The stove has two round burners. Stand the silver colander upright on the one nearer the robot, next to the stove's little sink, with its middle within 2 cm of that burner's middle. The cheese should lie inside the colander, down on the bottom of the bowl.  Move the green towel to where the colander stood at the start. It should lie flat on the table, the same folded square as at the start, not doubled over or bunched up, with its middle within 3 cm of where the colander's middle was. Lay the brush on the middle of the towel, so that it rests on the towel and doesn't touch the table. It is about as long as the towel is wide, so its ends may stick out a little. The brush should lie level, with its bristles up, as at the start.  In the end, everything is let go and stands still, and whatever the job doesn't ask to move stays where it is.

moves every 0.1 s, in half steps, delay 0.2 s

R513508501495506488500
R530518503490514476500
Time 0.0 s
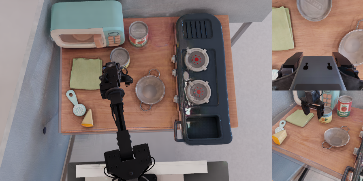C579 R485776313505600507400505506051

R537526504490514469478
R531530506489512471478
R520524504490508481487
R518520505493508484500
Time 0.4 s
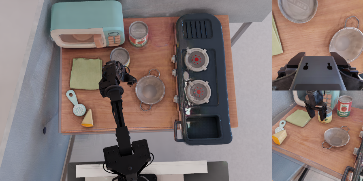C579 R491778313520598502403520514036

R520516504494510483500
R519516504493508484500
R514516503493506487500
R510512503496504491500
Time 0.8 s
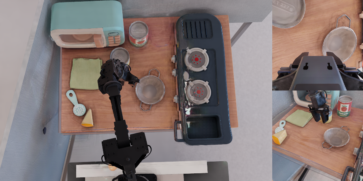C579 R494780314531595496407531518030

R510510503496504491500
R514512503495506488500
R514514503495506488500
R511512501496504491500
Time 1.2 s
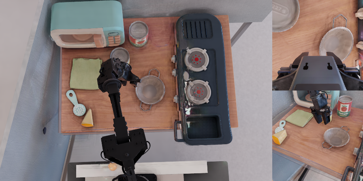C579 R496782314536593493409537520030

R506508501
R503504502
R503504502
R503504502
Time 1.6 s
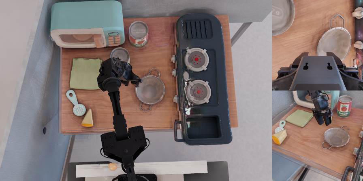C579 R497783314540591491411541520030

R503504502
R502502501
hold
hold
hold
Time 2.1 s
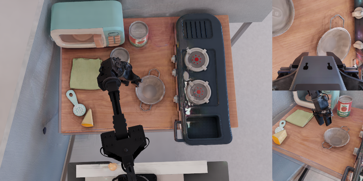C579 R497783314540591490411542521030

R510518494
R519536486
R524546486
R527552485
R524536490497502501492
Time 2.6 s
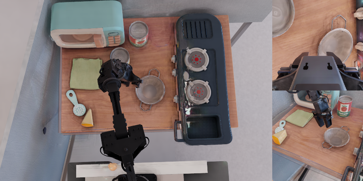C579 R498786314541591492411542520030

R517522489497502501492
R510510494499502502473
R507506495499502502477
R506506497500502500490
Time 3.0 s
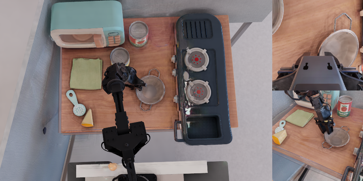C579 R501792313541591491411542520016

R505506496500502500494
R511480497499502502494
R517454498497500501494
R521436500
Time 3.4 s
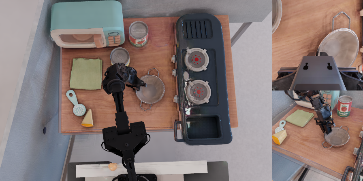C579 R501792313541591491412542521006

R520420504
R516428509506502501494
R512444507507502504494
R507468504
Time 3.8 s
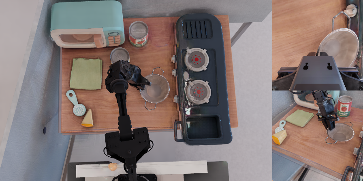C579 R505783312543590488412544519006

R503482502
R499488502
R499490502
R499490502
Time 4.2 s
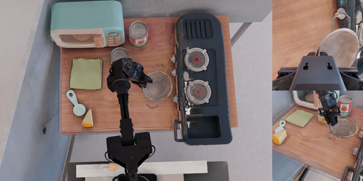C579 R506778312542590490412544520006

R499492502
R500494500
R500494500
hold
hold
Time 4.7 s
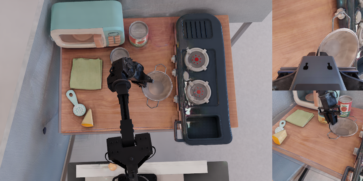C579 R506777312541591490412542520006

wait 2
R524500497
R550498496
R572494494
R582494493
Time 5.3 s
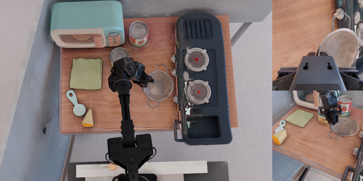C579 R508777312541591490411542520006

R585498490
R585498490500500496494
R586496489
R581498490
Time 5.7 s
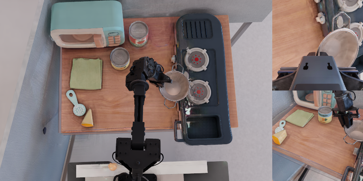C579 R522775312539591490411540520006

R557498493
R548502492
R546504496
R543504497
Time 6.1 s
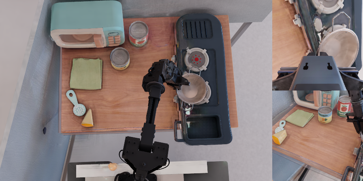C579 R534775310540591490411541521006

R531514497
R517522498
R511528497
R506526497
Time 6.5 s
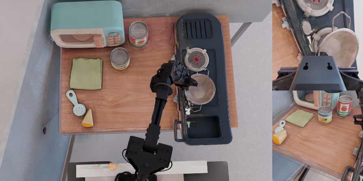C579 R540775310540591491411541522006

R505522496
R503522495
R503524495
R501526494
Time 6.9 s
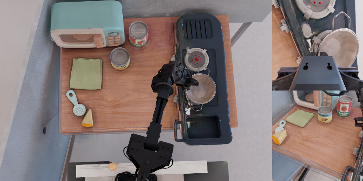C579 R541777310540591492411541521006

R501522494
R503516495497500498518
R503512495497500498518
R502510497498500499514
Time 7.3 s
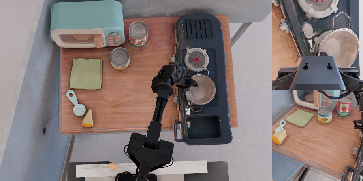C579 R541779310540591492411541520008

R502512497
R502512497
R502510497
R501506498
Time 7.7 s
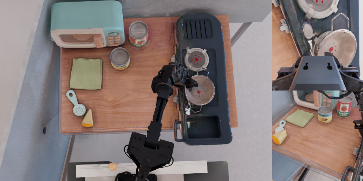C579 R541780310541591492411541520023

hold
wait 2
R492478502
R482454504
R468438508499498502500
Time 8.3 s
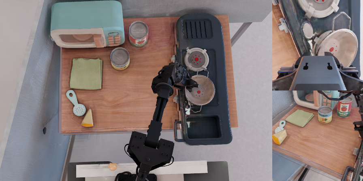C579 R541781310541591491411542520023

R458424513
R437448506501494507520
R421476495498492512520
R416494487495492513512
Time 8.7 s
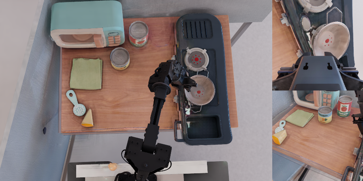C579 R537772308541590487412543521027

R412502481492490514500
R413504479491492516500
R413502479491494516500
R416502478492494514500
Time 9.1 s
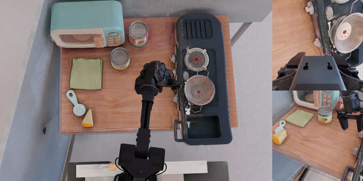C579 R524772306534593485408536515042

R414504477492492514500
R414504477491492516500
R412504476491492516500
R415502476492492514500
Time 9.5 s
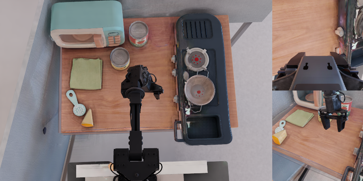C579 R509774301526594480405529510042

R414504473490492515500
R414504473490492515500
R416504474491492516500
R415506471490492515500
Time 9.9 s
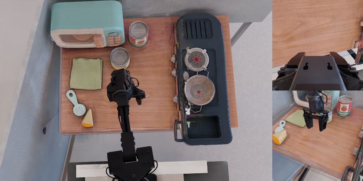C579 R495776297518595474402521506042

R415508471490494515500
R415508471488492514500
R416510469488492514500
R422510472488492514500
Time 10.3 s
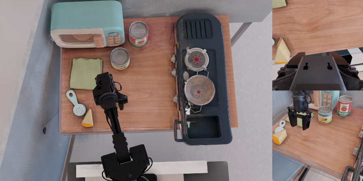C579 R481777293510595470401511503042

R431508475490492510500
R448504482493494508500
R455504486495496509500
R463504489495498509500
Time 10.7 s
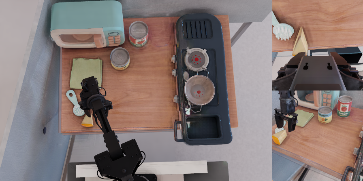C579 R469780288505593463400505499042

R465506489496498507500
R470504492497496505500
R475502495497498505500
R481504496
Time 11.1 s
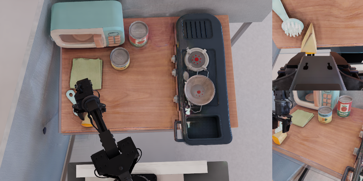C579 R464781285503592460400502497042

R485508498
R488512500
R489512496
R490508497
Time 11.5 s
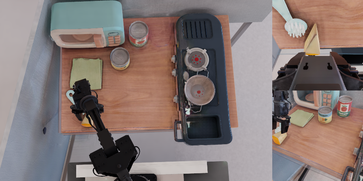C579 R463783285503591459400502497042

R489502499
R490500497
R489498496
R489498496
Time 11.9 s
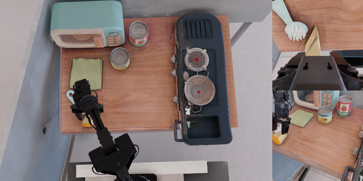C579 R462784285502592460400501498042

R490498497
R494498499
R496498500
R497500498
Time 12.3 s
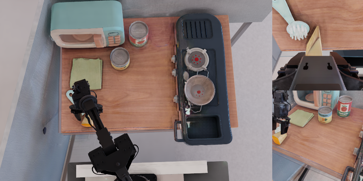C579 R461784285501591459400501498042

hold
hold
hold
hold
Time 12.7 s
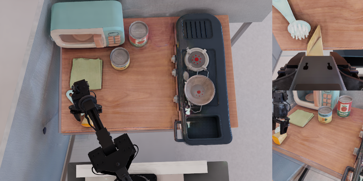C579 R461784285501591459400500498042

R501516503
R504532505
R505534503
R506530501
R505522498
R504518497
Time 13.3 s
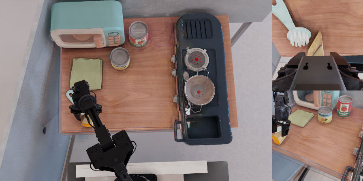C579 R461788286501592460400500498042

R505510498500500500460
R504504500500500500460
R504502500498500499471
R505502498498500499474
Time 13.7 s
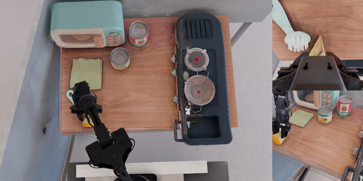C579 R460791286501592460400500498028

R512478495500500500475
R518456492500500500475
R523440492
R524430497
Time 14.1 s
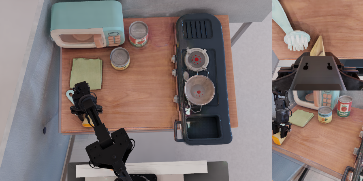C579 R461790285501591460400500498025

R522444498
R519458499
R515476502
R512488502
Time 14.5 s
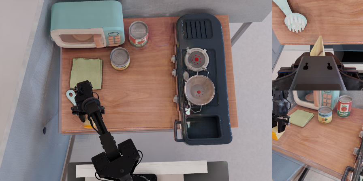C579 R463780283499591459400499498025

R510494503
R510494503
R509494500
R508494502
R506496501
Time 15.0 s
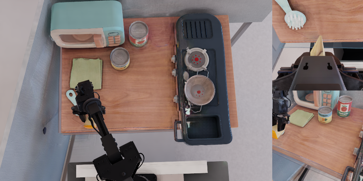C579 R464778283499591460400499499025

R504498500
hold
hold
hold
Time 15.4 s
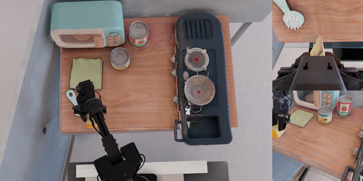C579 R465777284500592460400499499025

hold
R524498506
R547494515
R566490521
R574490523
R577490522
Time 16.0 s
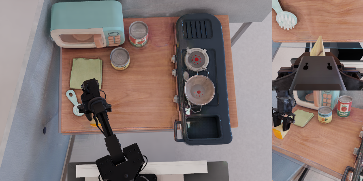C579 R470777285501592460400499496025

R576490524
R576490524
R576490524
R577490527
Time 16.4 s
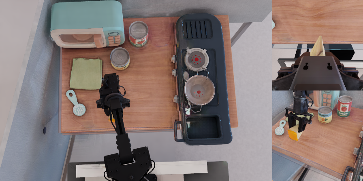C579 R485775288501591459400500496025

R577490527
R578492528
R577492527
R577496527
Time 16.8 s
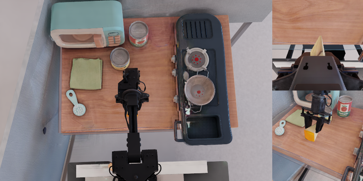C579 R499772292501592461400499496025

R576496524
R578496525
R579496523
R579498523
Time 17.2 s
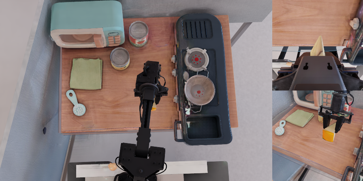C579 R513770297501592461400500496025

R579498523
R579498523
R579498523
R577500522
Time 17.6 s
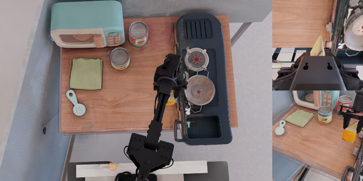C579 R527768301501592461400500496025

R577500522
R573508520
R567514519
R544516511
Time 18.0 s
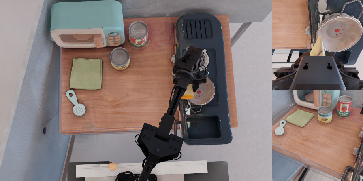C579 R541766306501592461400500496025

R526528507
R515536506
R512538507
R510528506
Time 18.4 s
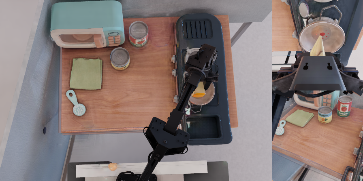C579 R548769307500592460400500498025

R507524504
R504524505
R503524502
R501526503
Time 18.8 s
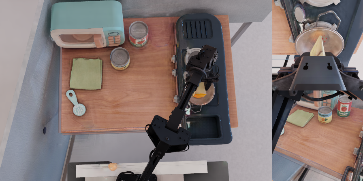C579 R550772308501592460400500498025

R500526500
R499526502
R501520503
R499516502497500501514
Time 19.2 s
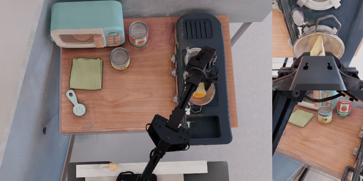C579 R550775308501592461400500497025

R500512500497500501513
R501510503500500500511
R501508503
R502510501
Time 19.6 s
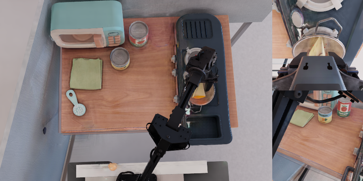C579 R550776308501592460400500497036

R501508503
R500506500
hold
hold
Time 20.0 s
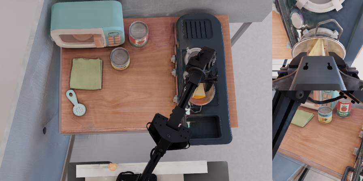C579 R550777308501592460400499497037

hold
R496476503
R495448504
R484436505
R472430510506500497500
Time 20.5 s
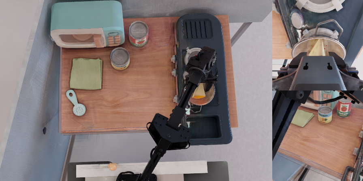C579 R550777308500591459400499498037

R449456513511500497500
R427484516514498499500
R414504514513498501495
R411510512513498501495
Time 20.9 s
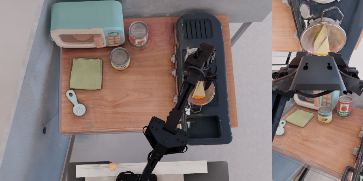C579 R546768308501592461400501499037

R413506513513496501500
R411506512512496502500
R410506514512498502500
R411504512513498501500
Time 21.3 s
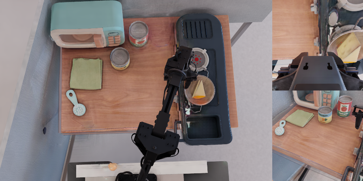C579 R531772310501594467400501500033

R411502512513498501500
R409502511514498503500
R409502511514496503500
R408502509512496502500
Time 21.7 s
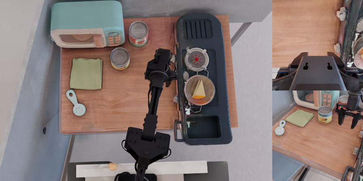C579 R517775312501597475400502502033

R409502511512498502500
R410504514512498502500
R412508515512496502500
R412514515511496501500
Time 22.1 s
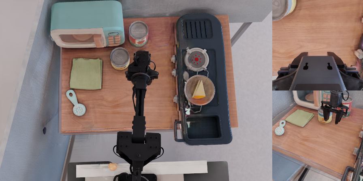C579 R502777314501598483400502502033

R413520516510498503500
R413524520510498503500
R417530522508498502500
R423528523508496502500
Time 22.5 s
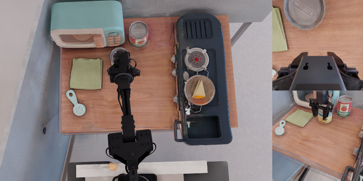C579 R489780317501600491400502503033

R444516515506496501500
R452516512505498503500
R456512517508500502500
R458514513
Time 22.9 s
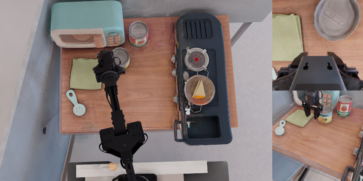C579 R478785321501600495400501503033

R460512510
R473504508503498502500
R482508504
R484510505
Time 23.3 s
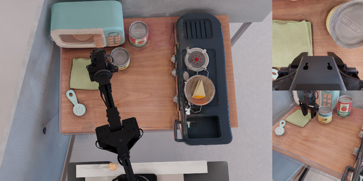C579 R473787323501600497400501503033

R485514503
R486514501
R485510503
R484512505503500502500
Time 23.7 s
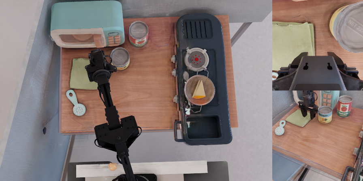C579 R472790323501600498400501503033

R485506503
R488500500
R490498501
R490498501
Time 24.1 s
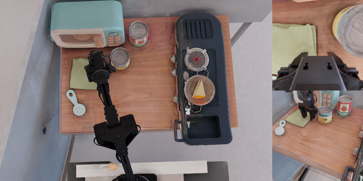C579 R471792324501600499400501503033

R491498500
R490496501
R493498501
R495498502
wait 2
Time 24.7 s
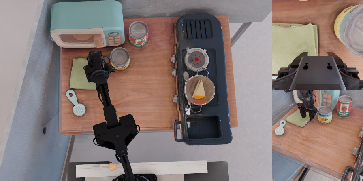C579 R470792324501600499400501503033

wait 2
R501516498
R504528497
R504526493
R505520491497500498489
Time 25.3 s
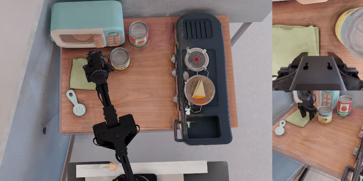C579 R469793325500600501400500503033

R504516493497500498489
R504512493498500499472
R504510493497500501477
R507510492496500500489
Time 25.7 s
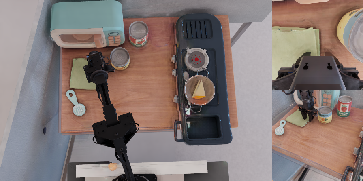C579 R469795325500600502400500502017

R505510491497500498492
R503498495495500497492
R500486500496500500492
R498480503
R497480505
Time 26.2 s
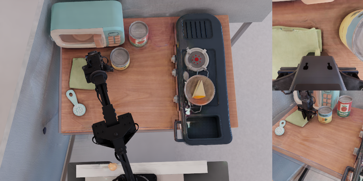C579 R468795325500600502400500502009

R497484505
R498490503
R501492503
R501492503
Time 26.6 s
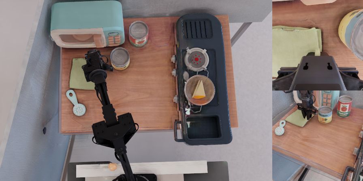C579 R468793325500600500400500502009

R501492503
R502492501
R501494503
hold
R500472500
R500448500
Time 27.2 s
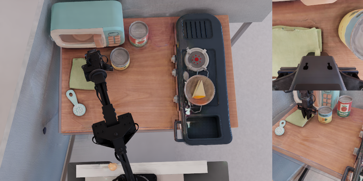C579 R468793325500600500400500502009

R500428504
R501418507
R502416501
R504418497503498499492
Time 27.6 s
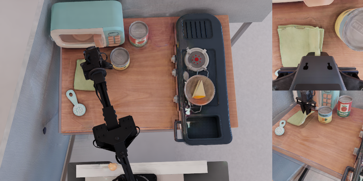C579 R468784325500600498400500502009

R515436477504486500492
R529456457504474500492
R545470445503468499492
R552478449503466499492
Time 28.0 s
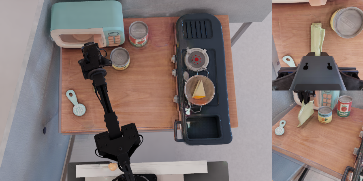C579 R470771321500600498400500497009

R563480453503468499492
R569480458505470498492
R572478462505470498492
R573480463504470500492
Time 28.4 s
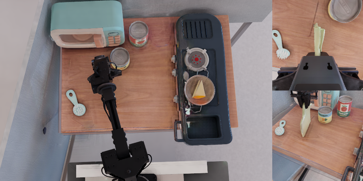C579 R478767311500600498404499472009

R575482464503472499492
R576484462503474499492
R563514478503482499492
R550542493503492499492
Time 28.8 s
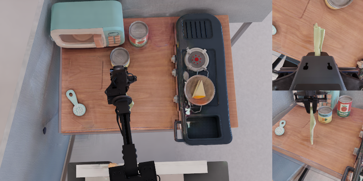C579 R490764304500600499414499450009

R549554511
R555552524
R557554529
R554552530
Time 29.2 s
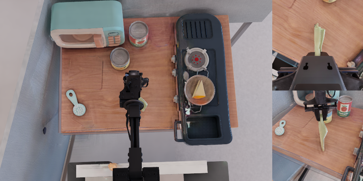C579 R499770304500600502418501443009

R550550525
R546550524
R545552523
R541550521
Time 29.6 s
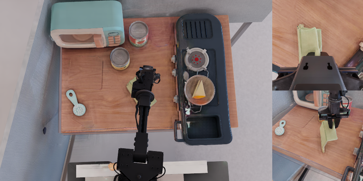C579 R508779309500600500417500444009

R528536511
R525530509
R523528513
R524530514
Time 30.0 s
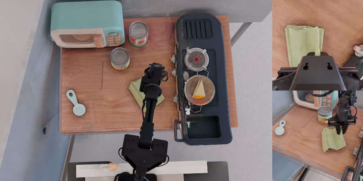C579 R514786313500600500417500444009

R519524506
R514524503
R513520505
R515518506
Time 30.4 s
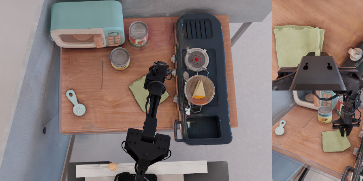C579 R517790315500600500417500445009

R513518505
R513516505
R513516505
R511512504
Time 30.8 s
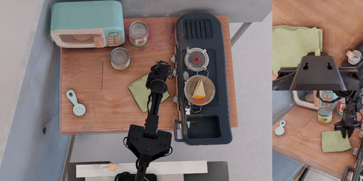C579 R519792316500600500417500444009

R508508502501500498514
R503506502501498498513
R504504500500498500511
R504504500
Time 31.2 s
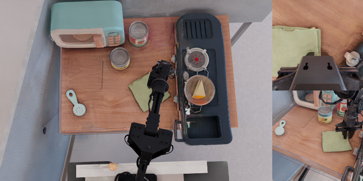C579 R520793317500600500417500445015

R504506500
R504504500
hold
hold
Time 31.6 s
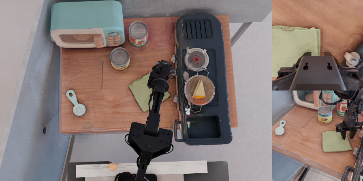C579 R520794317500600500417500444021

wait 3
R492476498
R487452495
R461454488501502498530
R439460482503502499530
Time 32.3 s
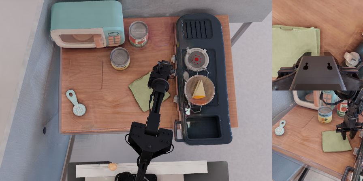C579 R520793317500600499417500444021

R421476474500498500518
R414486473
R414488473501496498500
R414490473501498498500
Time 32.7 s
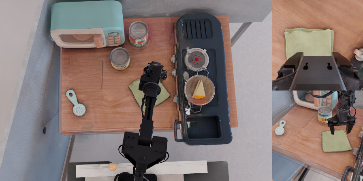C579 R511787313500600500416500446050

R416488474
R417490472
R416490469500496500500
R416490469
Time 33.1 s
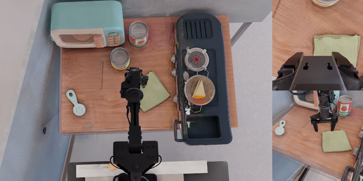C579 R496786309499600500415499448050

R416490469
R416490469501496498500
R417490468
R418492466501496498500
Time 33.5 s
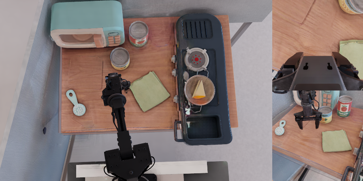C579 R482785304499600500414499449050

R421492465
R423492466499494497500
R449494476499494497500
R454494479499494497500
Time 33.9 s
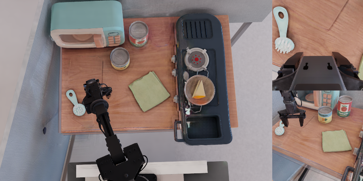C579 R468784299499600500413499451050

R455494482
R457494483
R464500482
R470504483
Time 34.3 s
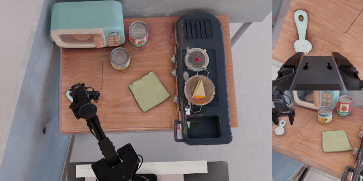C579 R459783296498600500413499450050

R474506485
R477504487
R485504490499500497500
R492508493
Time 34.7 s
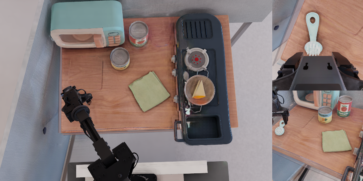C579 R454783294498600500414498450050

R497514494
R498516495
R498516495
R498512495
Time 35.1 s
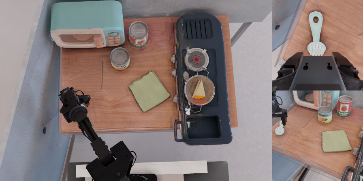C579 R453784294499600499413499450050

R498506495
R498502495
R499502493
R499502493
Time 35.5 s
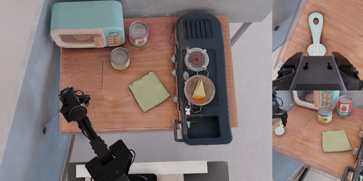C579 R452786294499600499413499450050

R500502496
hold
hold
hold
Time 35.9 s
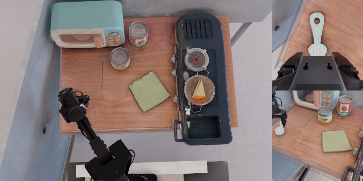C579 R452786294499600500414499450050

hold
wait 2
R502520501
R503542502
R505550498
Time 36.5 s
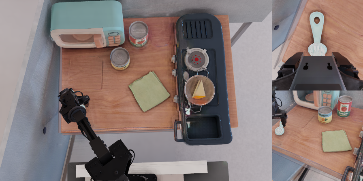C579 R452786294499600500414499450050

R508546498
R505530498
R504518500
R502508501502500501460
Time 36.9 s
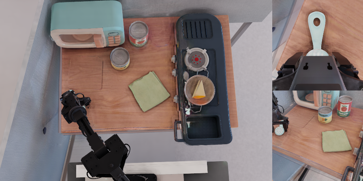C579 R452794293499600500414500450050

R503504502500500500460
R502502501500498500460
R503502502500498500460
R511480501498500499460
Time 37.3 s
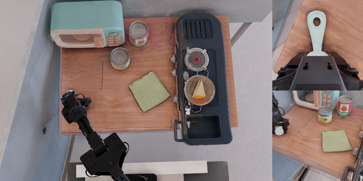C579 R452796293499600501414500450041

R520458502
R521448503
R523440508
R519452506
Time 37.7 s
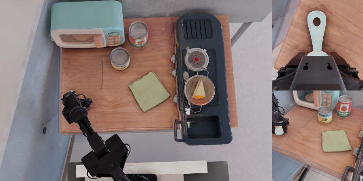C579 R454793292500600499413500450041

R514462508
R510478506
R507488504
R505492503
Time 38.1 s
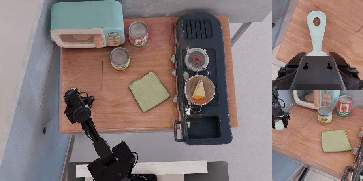C579 R456786293500600500413500450041

R503492504
R503492502
R503492502
R503494504
R501496503
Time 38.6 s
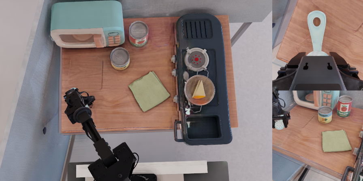C579 R456785293500600500413500450041

hold
hold
hold
R525500505
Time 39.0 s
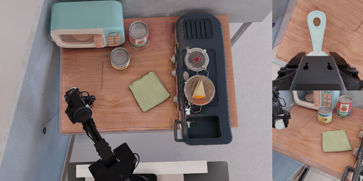C579 R457785293500600500413500450041

R550500509
R572500515
R580498517
R579498519502506501490
R581500520503506502490
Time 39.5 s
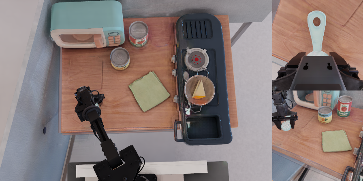C579 R466785295501600499415500448041

R582500518502506501490
R581500515502506501490
R581500515502506501490
R581502515500506500490
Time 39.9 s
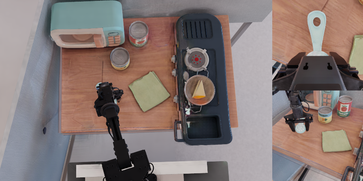C579 R481784298500600500415500447041

R580502517502508501490
R580502517501508503490
R581502515499508502490
R580502517500508500490
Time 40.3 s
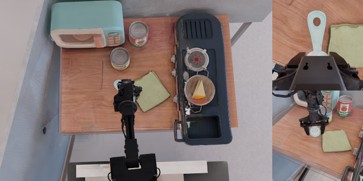C579 R495784300500600500415500447041

R551506512499506502490
R542512507499506502490
R541514509
R536514509
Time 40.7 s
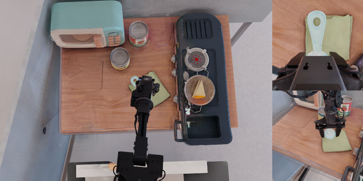C579 R508784303501600501415501448041

R522522505
R510528503
R504530505
R503526502
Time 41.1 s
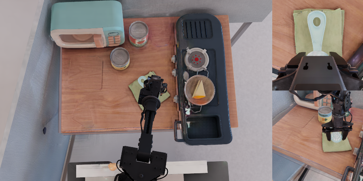C579 R513786304501600501414501449041

R500524500
R499522502
R497524501
R498524499
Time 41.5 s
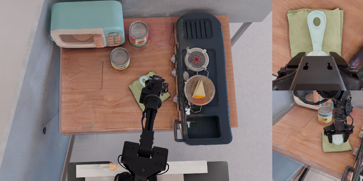C579 R514789305501600501414502449041

R498518499
R496514495498502503514
R497510498499502502510
R497510498499502502509
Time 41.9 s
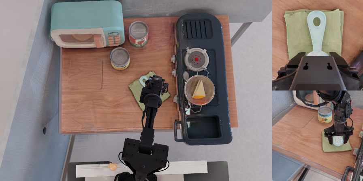C579 R514791305501600502414502448041

R497510498
R496508500
R497506498
R497504498
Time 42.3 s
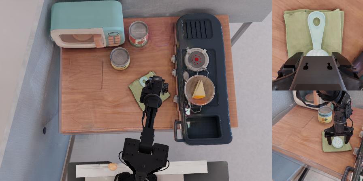C579 R514792305501600502414502448049

hold
hold
hold
hold
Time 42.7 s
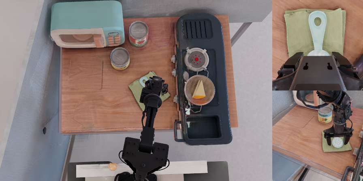C579 R514793305501600501414501449049

R501474503
R500450500
R501428503
R502412508505500498500
R500416500507500499500
R498424487507498499500
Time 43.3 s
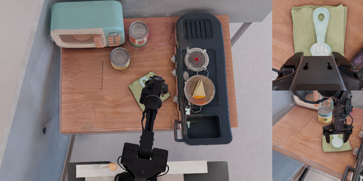C579 R514786303500600497414498449049

R497434477
R496440475
R497454477
R497464480
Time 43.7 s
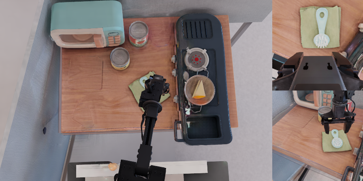C579 R513773300500600500414500449049

R498478487
R500488496
R501494498
R499494497
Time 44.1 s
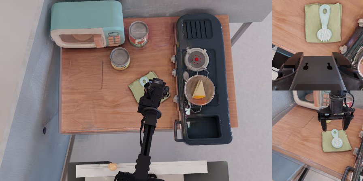C579 R513768298499600501414500449049

R501494498
R499494497
R501496498
hold
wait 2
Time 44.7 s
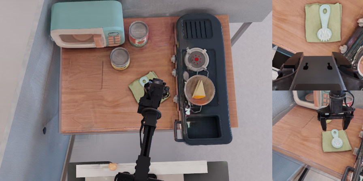C579 R513768297499600502414500449049

hold
hold
hold
hold
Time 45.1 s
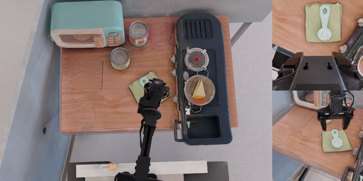C579 R513768297499600502414500449049

hold
hold
hold
hold
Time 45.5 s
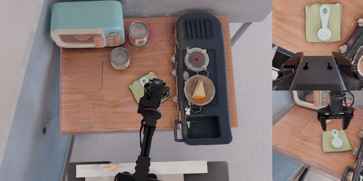C579 R513768297499600502414500449049

hold
hold
hold
hold
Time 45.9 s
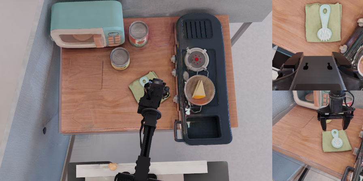C579 R513768297499600502414500449049

done
